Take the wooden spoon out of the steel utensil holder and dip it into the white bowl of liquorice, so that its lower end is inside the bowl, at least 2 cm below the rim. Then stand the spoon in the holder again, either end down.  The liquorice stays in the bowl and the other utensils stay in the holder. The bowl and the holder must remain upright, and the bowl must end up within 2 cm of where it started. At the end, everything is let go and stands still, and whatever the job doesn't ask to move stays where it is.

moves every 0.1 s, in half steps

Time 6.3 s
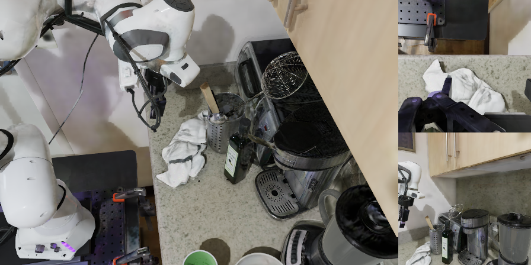C554 R467684404473596506483489598088e385590339

R506500503500498494466
R511498506500494489466
R524496513501490475469
R535494516499484465479
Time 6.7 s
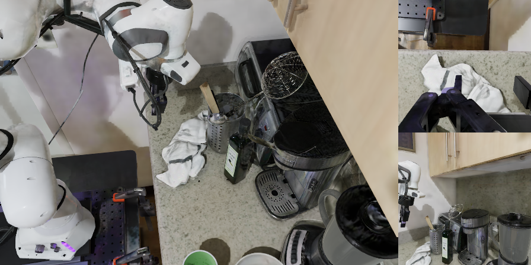C554 R468683406476597506482489598066e385590339

R539492518500480456489
R541490517498478452500
R539488515500476450500
R541488514500476448500
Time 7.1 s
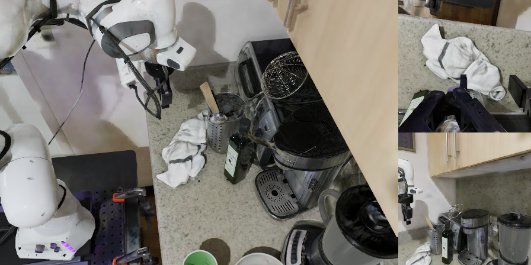C554 R475682410499600505470495595055e380592338

R542488512500476448500
R542488512500476448500
R542488512498476449500
R542488512498476449500
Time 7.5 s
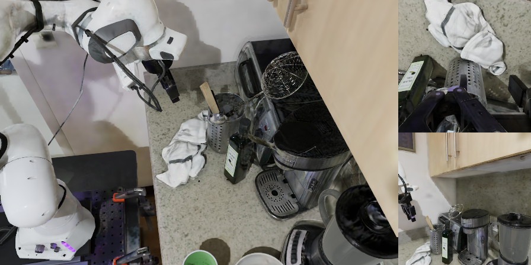C554 R482681414523597507460503591055e374594337

R542488512498476449500
R542486512498476449500
R544486511500478450500
R542486507498480452500
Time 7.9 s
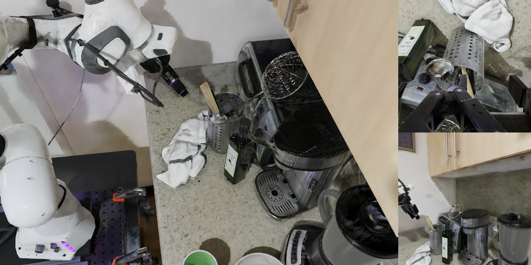C554 R488680418544589512452513587055e370596337

R535488502497484462500
R530488499497486467500
R527486499498490472500
R527486499499490473500
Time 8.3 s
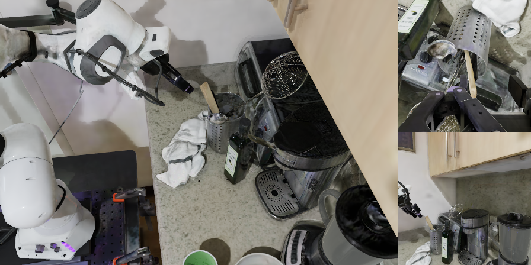C554 R492679420556582515448520583055e368597339

R525488501498490474500
R520490498498494480500
R518490499498494480500
R520488500498494477500
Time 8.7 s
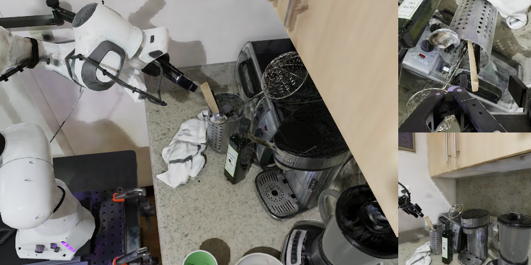C554 R494679421562577517447524581055e367597342

R518488499499494482500
R513492496499498487500
R509492495499500490500
R506492494499500493500
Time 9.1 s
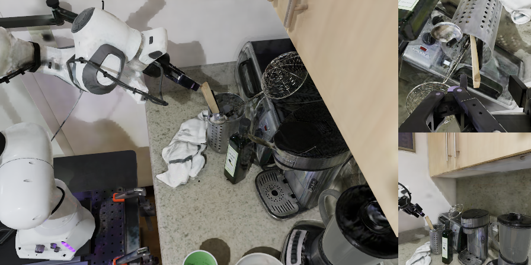C554 R496679421565574518446527580055e366597344

R506492494499500493500
R506492494500502494500
R504492496
R502494496
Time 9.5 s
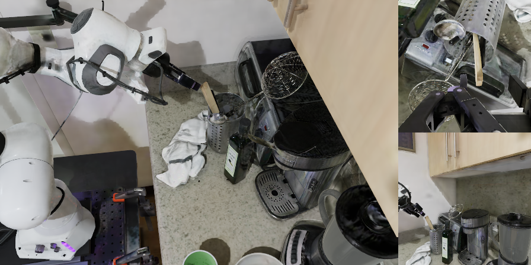C554 R496678420566573518447528580055e365598344

hold
hold
hold
hold
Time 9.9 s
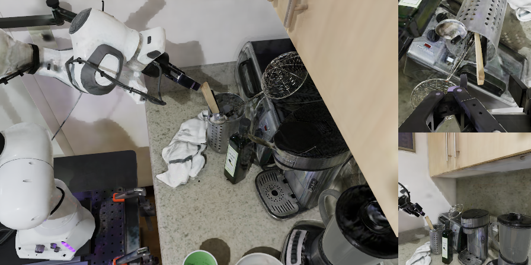C554 R496677420567572518448529580055e365598345

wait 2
R514512503500498500500
R527522505
R537532507500496503500
R539538509
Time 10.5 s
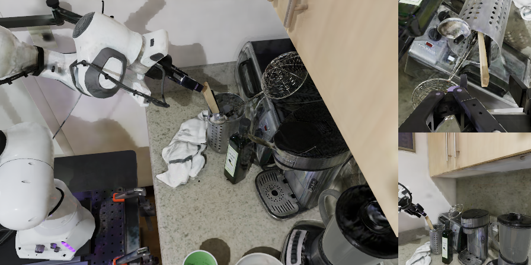C554 R499679419568571518448530580055e367597347

R536536512501496504500
R532530516
R525520518
R521516519
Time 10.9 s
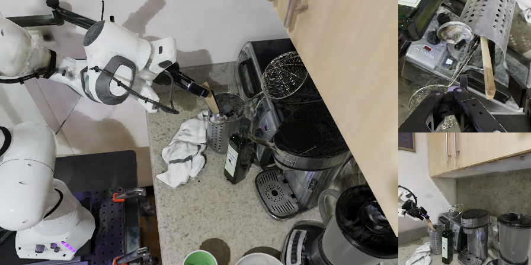C554 R503684419567572519447529579055e372595352

R519512520
R521512519
R521512519
R521514516
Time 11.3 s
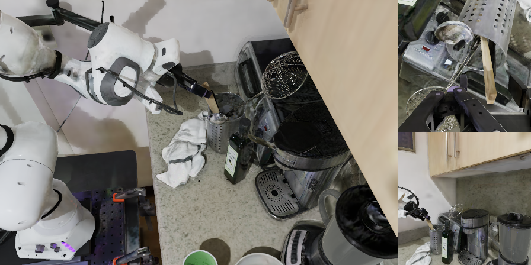C554 R504685420567572519447530579055e374594355

R517510515501498504460
R514506514501498504460
R511500514500498503460
R508498514501498501460
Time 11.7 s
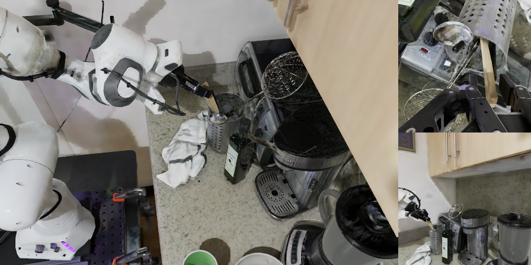C554 R506687421567572519446529579028e377594356

R508498512501498501467
R507498510501500501477
R507500510500500503486
R506500506500500503490
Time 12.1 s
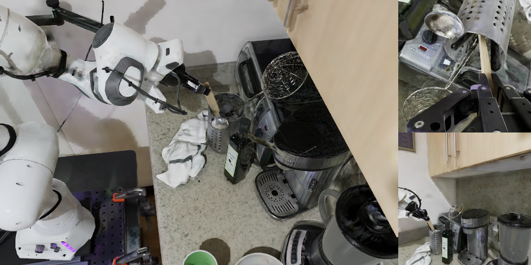C554 R506686421567572519446529579010e377593356

R504500504500500503490
R501500501499500501491
hold
hold
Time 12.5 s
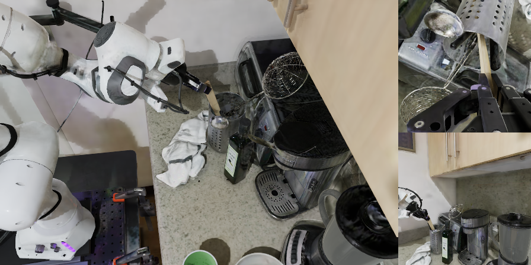C554 R507686423566572520446528579010e379593356

R499500496
R499500496
R499500496
R499502496
R497502497
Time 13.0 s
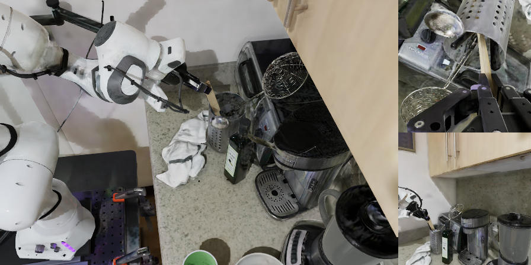C554 R507686422566573519446528579010e379593356

R497502497
R497500497
R497500497
R497500497
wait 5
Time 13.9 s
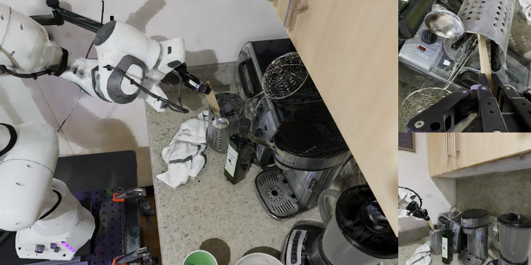C554 R507686422566573519446529579010e379593356

hold
hold
R494482500503502500491
R489464500506504500491
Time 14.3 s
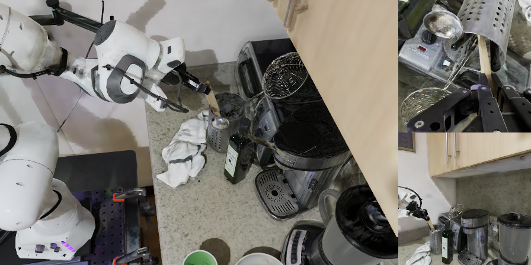C554 R506686422566573519446529579010e378593355

R484442501507508502491
R483424502508510500491
R486412505508508503491
R489406505510508504491
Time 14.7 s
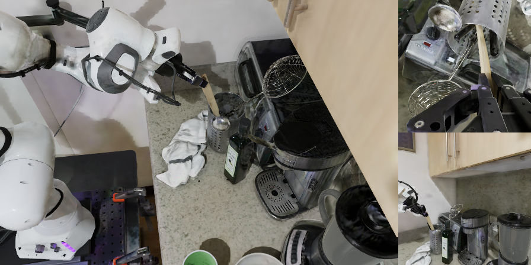C554 R504679422565574518449526582010e373594350

R497402506510506507491
R503402509510506510491
R512402513510504516491
R518402516509502519491
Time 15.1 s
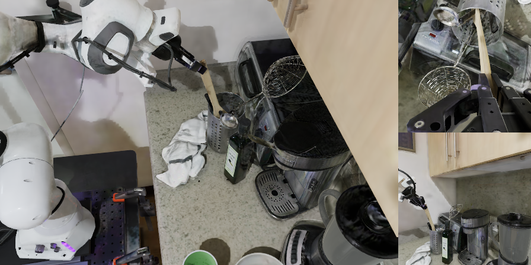C554 R503664422562576518451521585010e370596342

R526396519508502520491
R531392521509500521491
R535384522511502523491
R539376521514504523491
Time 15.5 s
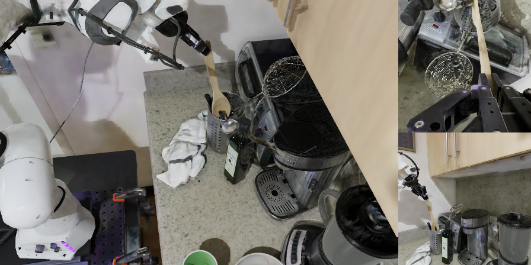C554 R505649421557580519451515586010e372595340

R539370512516510520491
R539368507518512519491
R532388505517512515491
R528408504514512512491
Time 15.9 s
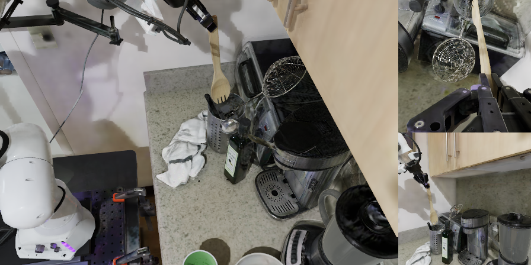C554 R508629420551583521455504589010e376593339

R525446506510508507491
R522472509507508504491
R521490510507506504491
R518496510506506503491
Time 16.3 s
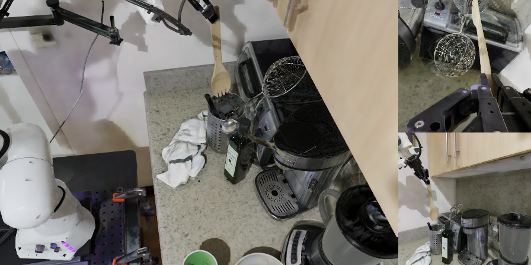C554 R508624420550583522456503590010e377593340

R518496510506506503491
R518496510506506503491
R517496509506504503491
R513498507
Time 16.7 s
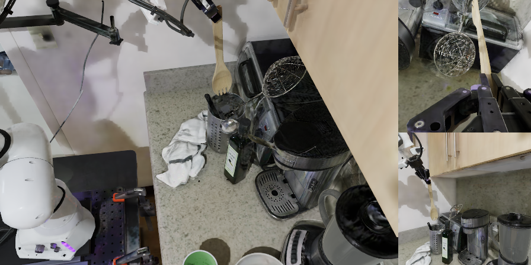C554 R510624420550584523458500591010e379592340

R506498506
R501498504
R497498503
hold
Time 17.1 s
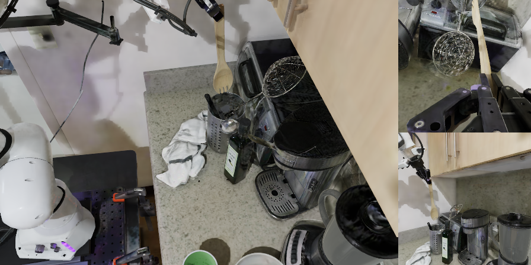C554 R511623421549584523458499591010e380592341

hold
hold
R499500496
R499500496
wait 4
R499502499
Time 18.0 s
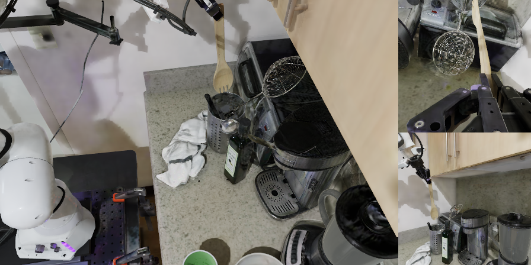C554 R511623421550584523458499591010e380592341

R499504499
R499504499
R499504499
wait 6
R495500483499502499491
R490502463
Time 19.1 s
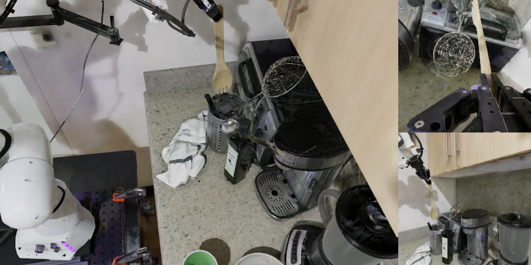C554 R510624420550584523459500591010e378592341

R482504434497506497491
R475504413497508497491
R470504404496506498491
R468506397494506497491
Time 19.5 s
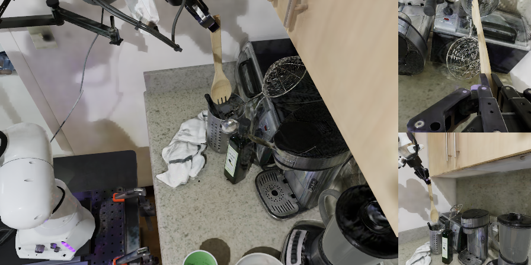C554 R508624410552583520463500593010e372595338

R470510396494506497491
R473512393493506498491
R479510420493504498491
R484512419493504498491
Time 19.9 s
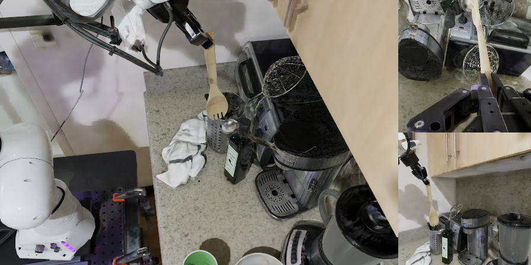C554 R505625397553583518466501594010e364599335

R489514413492506497491
R492518399492508497491
R495514419493504498491
R496516418493504498491
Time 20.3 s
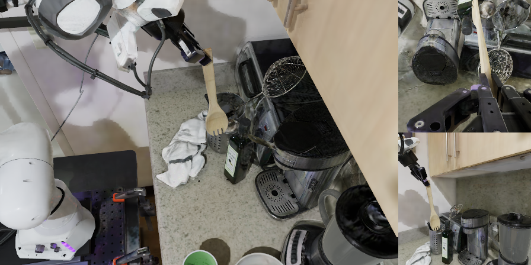C554 R504627387555582515470503595010e359602334

R501518414492504497491
R505522401490506498491
R506516422493504498491
R512518422493504498491
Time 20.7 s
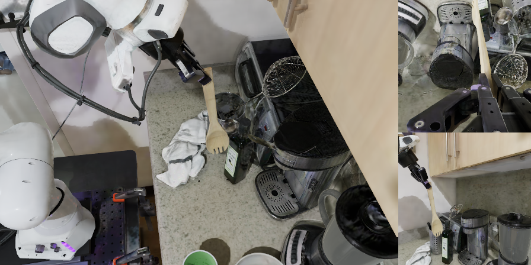C554 R504630375555583511474504596010e355605334

R517520420492504497491
R523526409492506497491
R521518430493504496491
R526520428494504494491
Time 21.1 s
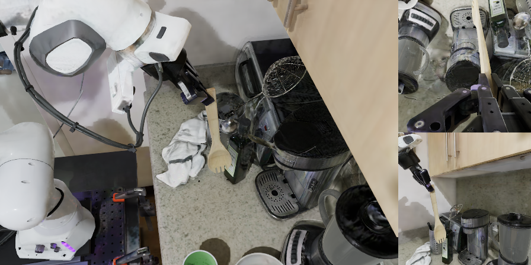C554 R505633364555583508478506597010e354606334

R531522426493504493491
R536526413492504494491
R529520431493502496491
R530520430493502496491
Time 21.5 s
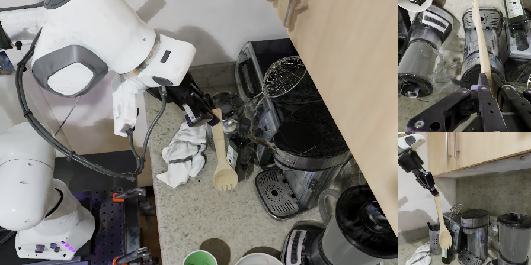C554 R508637353557582505481508598010e354606335

R536522427493504496491
R542528413493504496491
R537522432493502496491
R538524430493502496491
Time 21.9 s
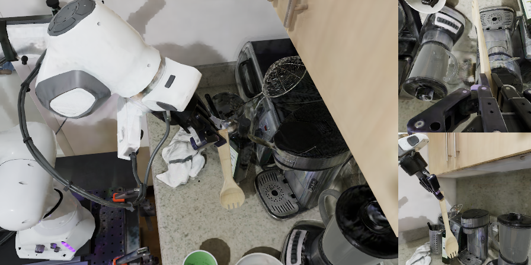C554 R511640343558581502484509598010e355605336

R540526426492504497491
R542530413492506497491
R537524432493504498491
R537526429493502498491
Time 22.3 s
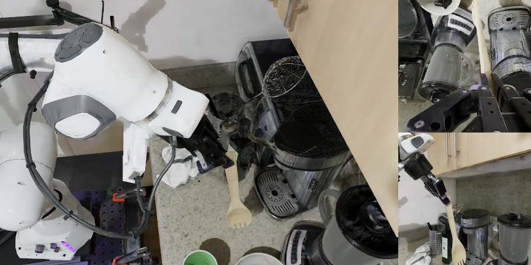C554 R515644333559581499488510599010e357603337

R540528426492502497491
R543532415492504497491
R543548412492504497491
R544560416492504497491
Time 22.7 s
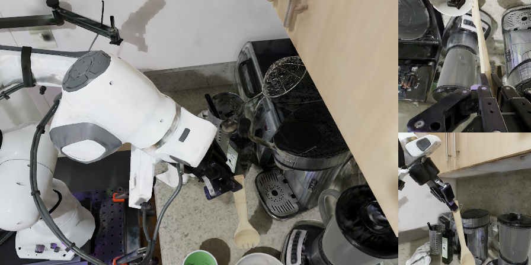C554 R518649322560580496491511599010e361601337

R540560429493502498491
R537572443492502500491
R534578454492500500491
R528568465493500498491
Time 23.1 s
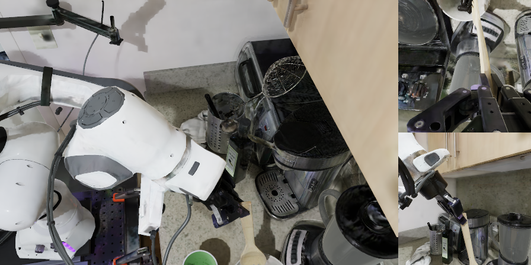C554 R522658315560580494494512599010e367597337

R523566475494498500491
R519560479494496500491
R517554483494496500491
R516548485493496498491
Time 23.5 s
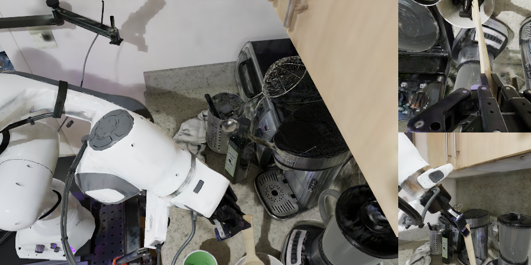C554 R523667313560580494494512599010e371595336

R514534489493496498491
R513528490493496498491
R513524490494496500491
R512524489494496500491
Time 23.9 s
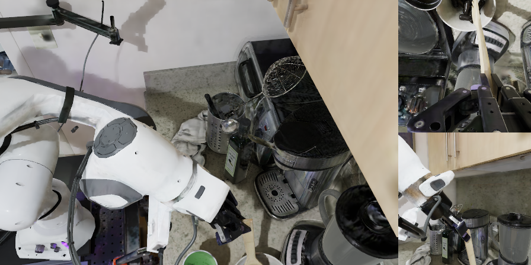C554 R524671312560580493494512599010e374594336

R512524489494496500491
R513524490494496500491
R513524490494496497491
R514520492494496497491
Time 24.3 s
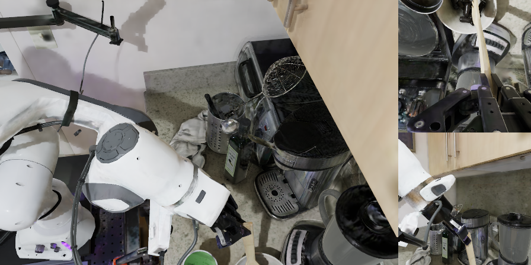C554 R524674312560580493495512599010e375594336

R512516492494496500491
R510510493494496500491
R511506495494496500491
R511504495494496500491
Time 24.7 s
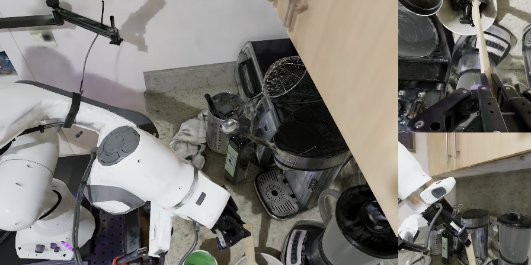C554 R524675312560580493495512599010e376593336

R511504495494496500491
R510504493
R510502496
R507500499
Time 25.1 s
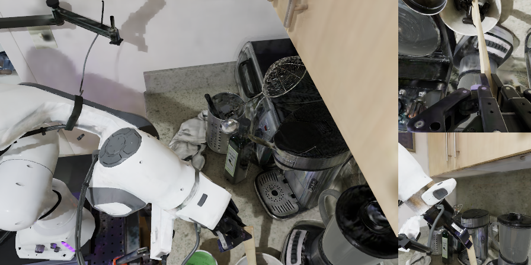C554 R525676311560580492494515599010e377593336

R507496502
R506496503
R503496503
hold
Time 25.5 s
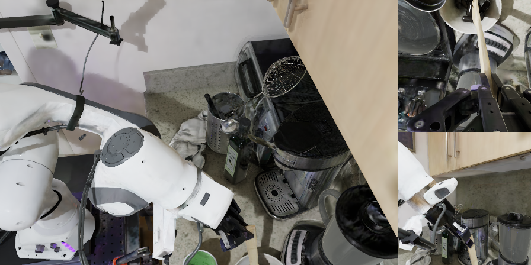C554 R526675311560579492493515599010e378593335

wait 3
R496480501
R493460504
R488422511
R480390519
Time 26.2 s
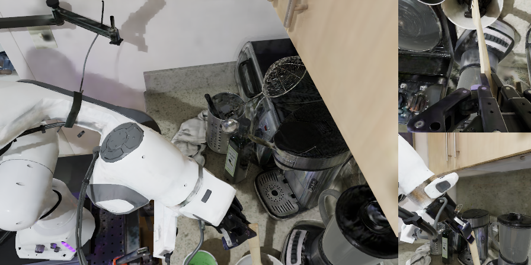C554 R526672310561579492493515599010e377593335

R471368542501496501491
R463362563504496502491
R457388582506494503491
R455416592508494506491
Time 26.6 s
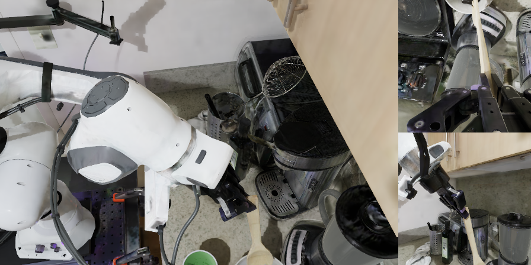C554 R524653316561579493489517598010e368597336

R457440597508492506491
R466466571508496506491
R466472571508496506491
R466474577508496506491
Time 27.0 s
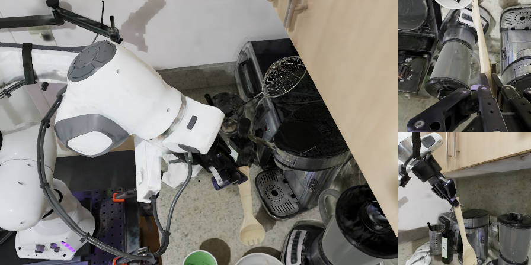C554 R520645327560580498484515598010e362600335

R462470591510494507491
R467476573507496507491
R464474576507496507491
R464472578507496507491
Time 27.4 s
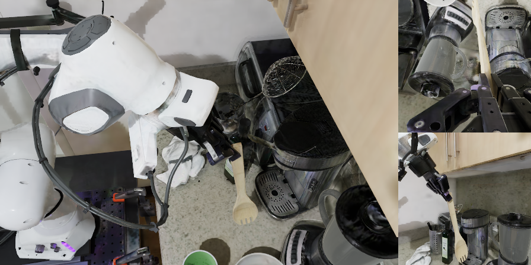C554 R517641337559581502479513597010e360602333

R460468591507494507491
R466474571507496507491
R464474573507496507491
R463474577507494507491
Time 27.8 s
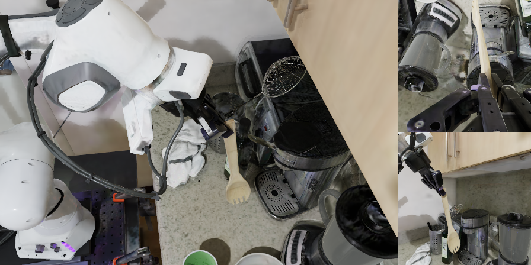C554 R514636348557582506474511596010e358603332

R461470590507494507491
R466476571507496507491
R466476574507496507491
R467474578507494507491
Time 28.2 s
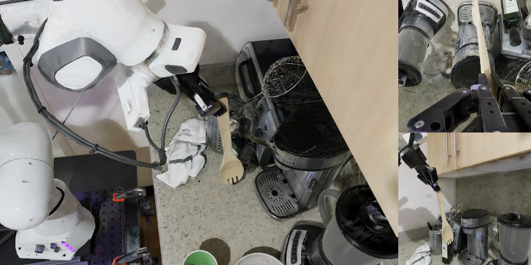C554 R511632358556582510469509595010e358604330

R462472591505494509491
R469478571505496509491
R473480576505496509491
R478480582505496509491
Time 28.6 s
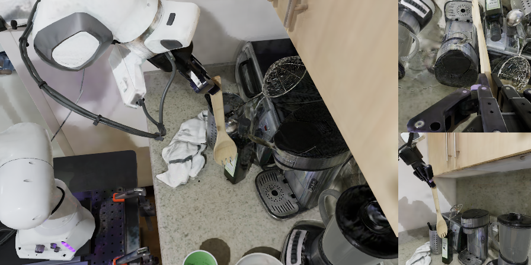C554 R507628369555583514464508593010e359603329

R479478594507494510491
R483486577504496510491
R488486580504496510491
R492488585505496511491
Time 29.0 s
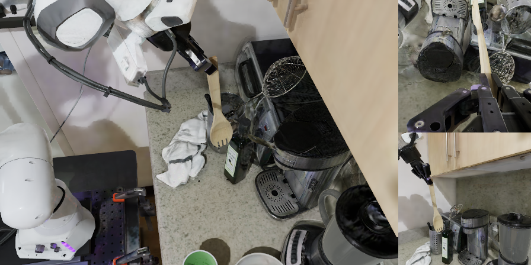C554 R506625378553583518460506591010e361602329

R493484597505494511491
R494490578504496510491
R498490582504496510491
R502492586505494511491
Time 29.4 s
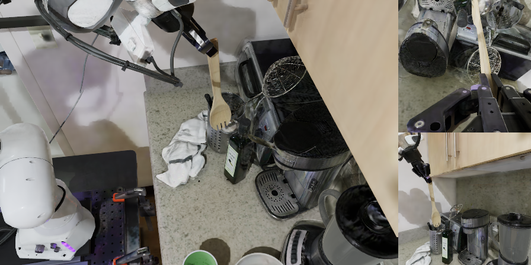C554 R507622391551583522455504589010e366598330

R503490599505494511491
R502494578504496510491
R507494582504496510491
R512494588504496510491
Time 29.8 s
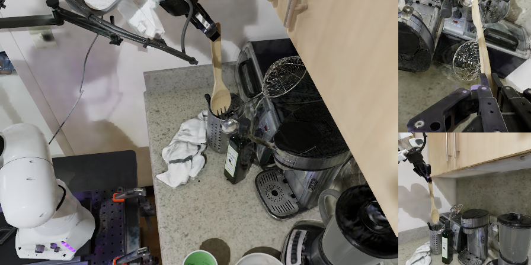C554 R508621401548584525451502587010e373595332

R515492599505494511491
R511496581504496510491
R514500584504496510491
R516502590504496510491
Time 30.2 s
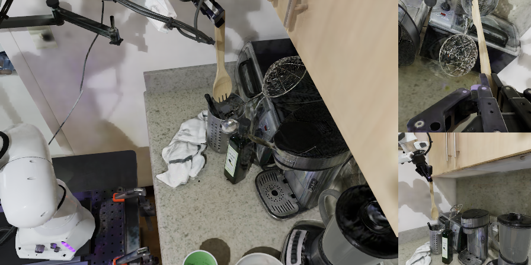C554 R511620412545585527447501585010e380592335

R517502599505494509491
R515522591505496509491
R512538574507498507491
R509546555506500506491
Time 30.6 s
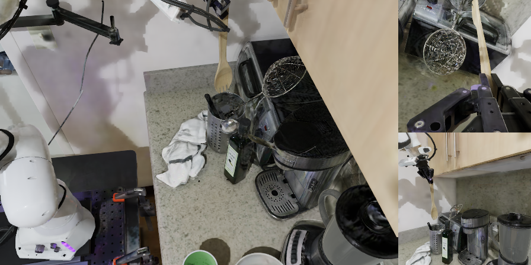C554 R514623423542586529444499583010e387590339

R505544543507502504491
R499536534506502503491
R492532524506502503491
R490530518506504503491
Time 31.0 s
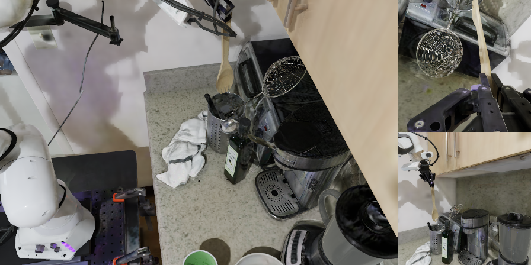C554 R516628426541586530443498582010e390589340

R487528515506504503491
R487528512506504503491
R487528512506504503491
R487528512504504502491
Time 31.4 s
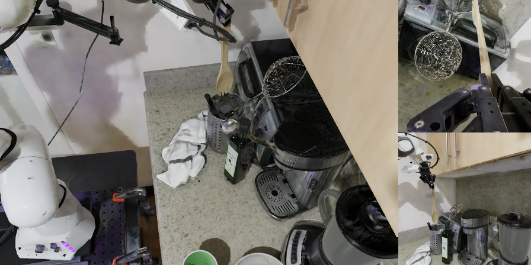C554 R516631426540586530443498582010e390589340

R487524512504504502491
R487518512504504502491
R488514511504504502491
R487510510504504502491
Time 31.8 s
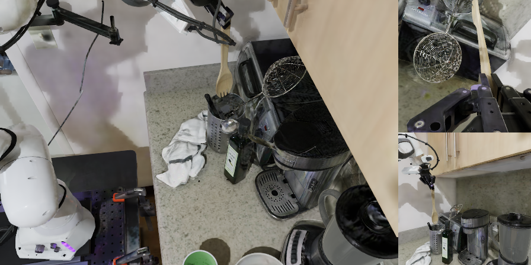C554 R516633427540586530443498582010e390589340

R487508510504504502491
R487508510504504502491
R487508510504504502491
R488508508504504502491
R491504503
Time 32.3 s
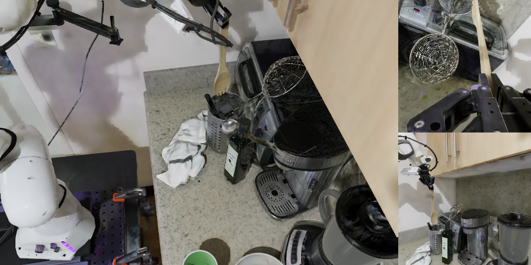C554 R515634429540586531444496583010e390589340

R496502496
R499498493
R499498493
R502498496
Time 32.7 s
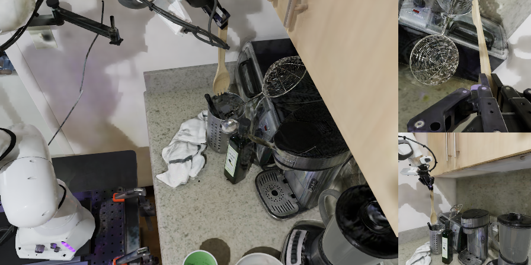C554 R514634428540586531445496583010e389589340

hold
hold
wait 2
R501520501
R501540501
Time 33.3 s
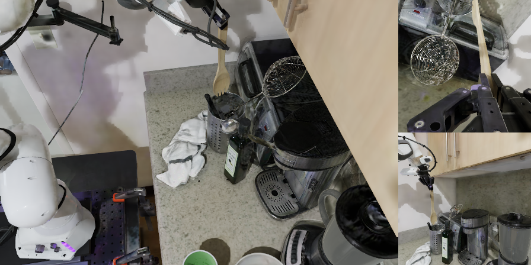C554 R514635428540586531445496583010e389589340

R500568503
R500586503
R499578501
R499582501
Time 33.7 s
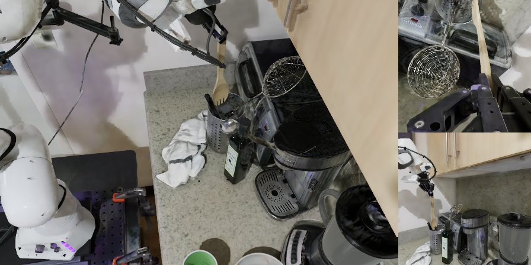C554 R514646427540586531445496584010e389589341

R498584504
R498570504
R496576504500494497491
R494580503502492496491
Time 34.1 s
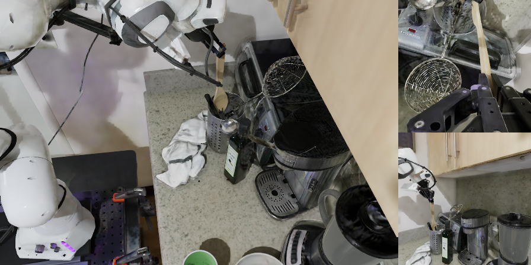C554 R514657427541586531446496584010e389589341

R493568504502492496491
R490576504502490496491
R490574504502488496491
R490570504502488496491
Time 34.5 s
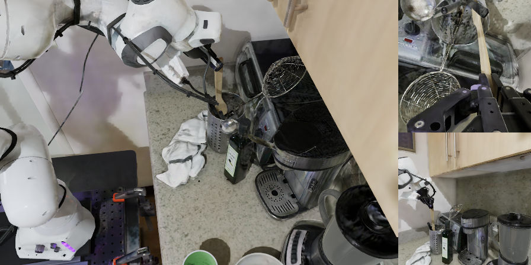C554 R513668426543585532445496583010e390589341

R489562503502488496491
R490552501503488497491
R490542501503490497491
R493534501503490497491
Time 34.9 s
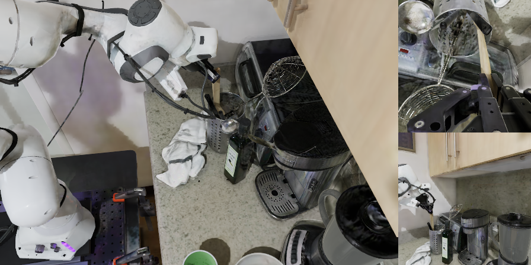C554 R512676425543584534443496582010e392589341

R494524506502490496491
R494522506500490497491
R496522504500492497491
R494522503501492499491
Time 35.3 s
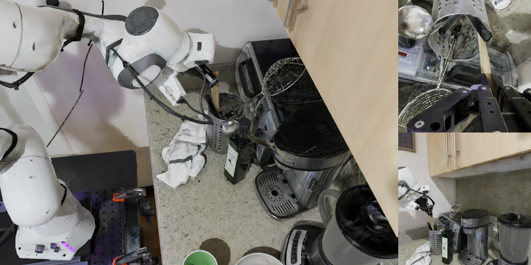C554 R511679425544583535442496581010e392589341

R494524503501492499491
R494524503501492499491
R496518504500492497491
R497512506500492497491
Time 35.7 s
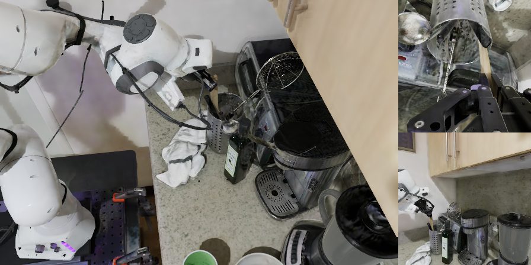C554 R510681424545582537441496581010e393589340

R498508507499492499491
R501506507500492500491
R501504507500492500491
R500504508500494500491
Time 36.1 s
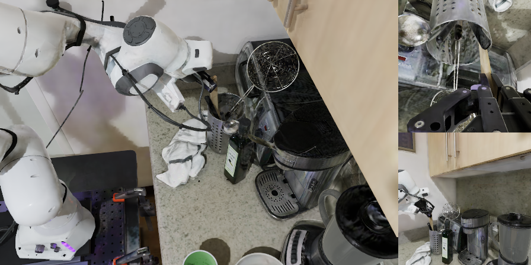C554 R510682424545581537440496580010e393588340

R500504508
R501502507
R503500506
R503498503
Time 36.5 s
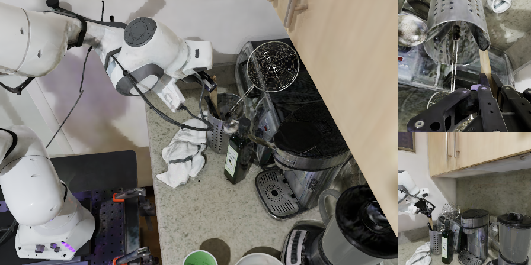C554 R509683425544581538439496579010e394588340

R503498503
R503496503
R503496503
R503498503
hold
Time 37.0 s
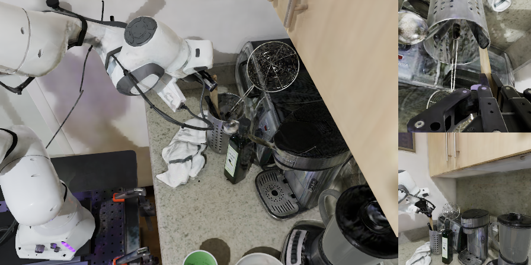C554 R510682425544581538439496579010e395588340

hold
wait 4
R499498499500500500540
R499500499500500500540
R499500499500500500540
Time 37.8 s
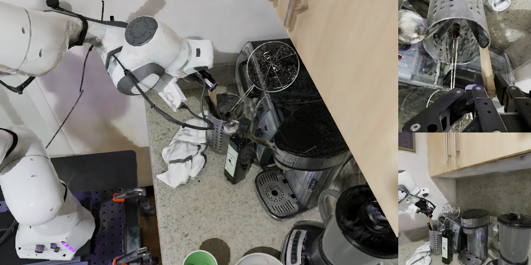C554 R510682425544581538439496579024e395588340

R499500499499500501533
R499500499499500501524
R499502499499500501515
R497502497499500501506
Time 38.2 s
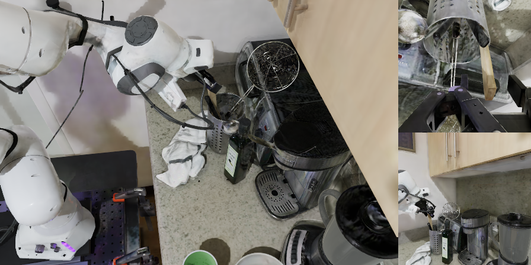C554 R510682425544581538439496579053e395588340

R497502497
R497502497
R497502497
hold
hold
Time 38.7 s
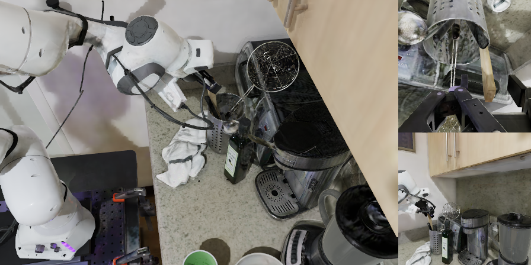C554 R510682425544582538439496579053e395588340

hold
hold
R496484496
R492470494
R486442480
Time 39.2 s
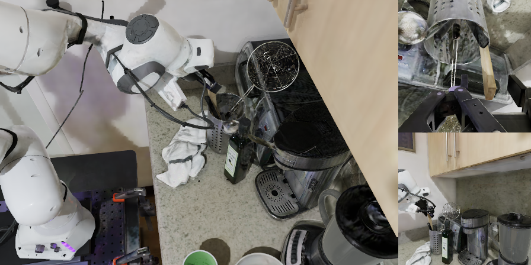C554 R510682425543582538439496579053e394588340

R481420468
R480410447
R480410430
R483428430
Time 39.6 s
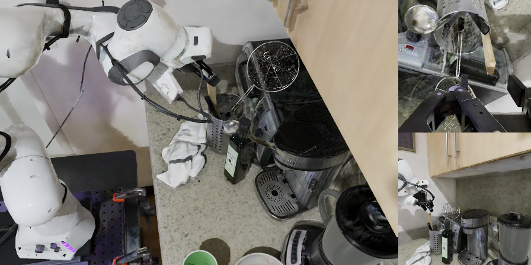C554 R508669419543582537439496579053e384591334

R487444437
R490470457
R494490476
R496502487
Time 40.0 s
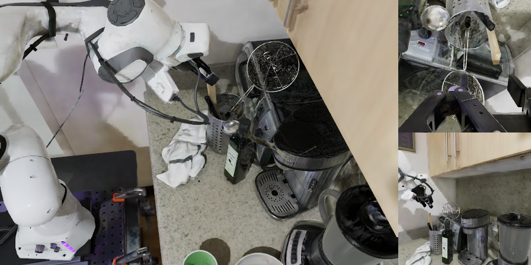C554 R507662413544582538440495580053e378593330

R497508491
R497508491
R497508491
R499506493
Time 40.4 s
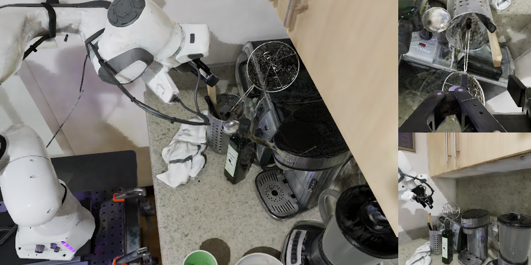C554 R507663413543582537439496579053e378593330

R499502496
hold
R497498503
R496498504
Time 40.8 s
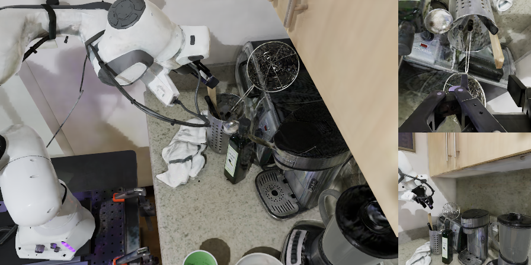C554 R507663412543582537439496579053e378593330

R498498504
R500498503
hold
hold
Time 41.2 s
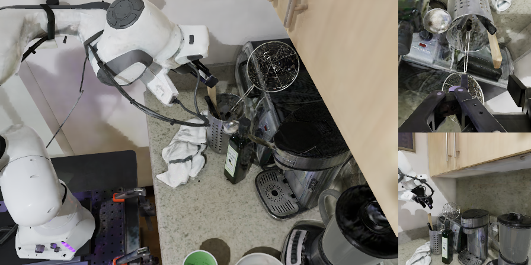C554 R506663412543582538439496579053e378594329

hold
hold
hold
hold
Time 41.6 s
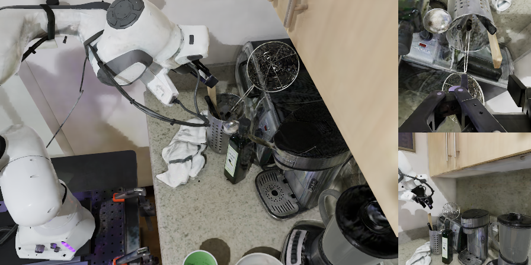C554 R506663412543582538439496579053e378594329

hold
hold
hold
hold
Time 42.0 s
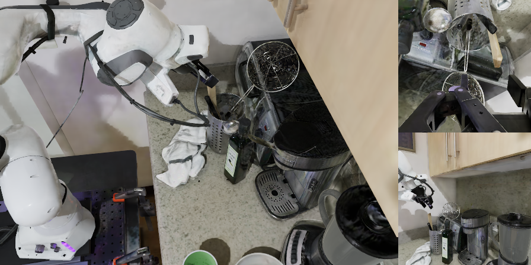C554 R507663412544582538439496579053e378594329

hold
hold
hold
hold
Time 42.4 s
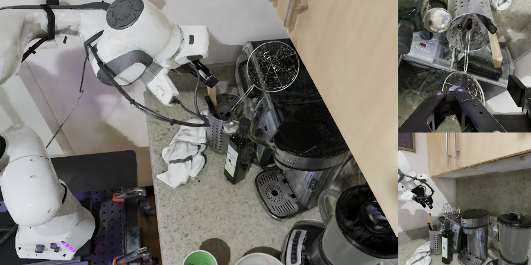C554 R507663412544582538439496579053e378594329

done
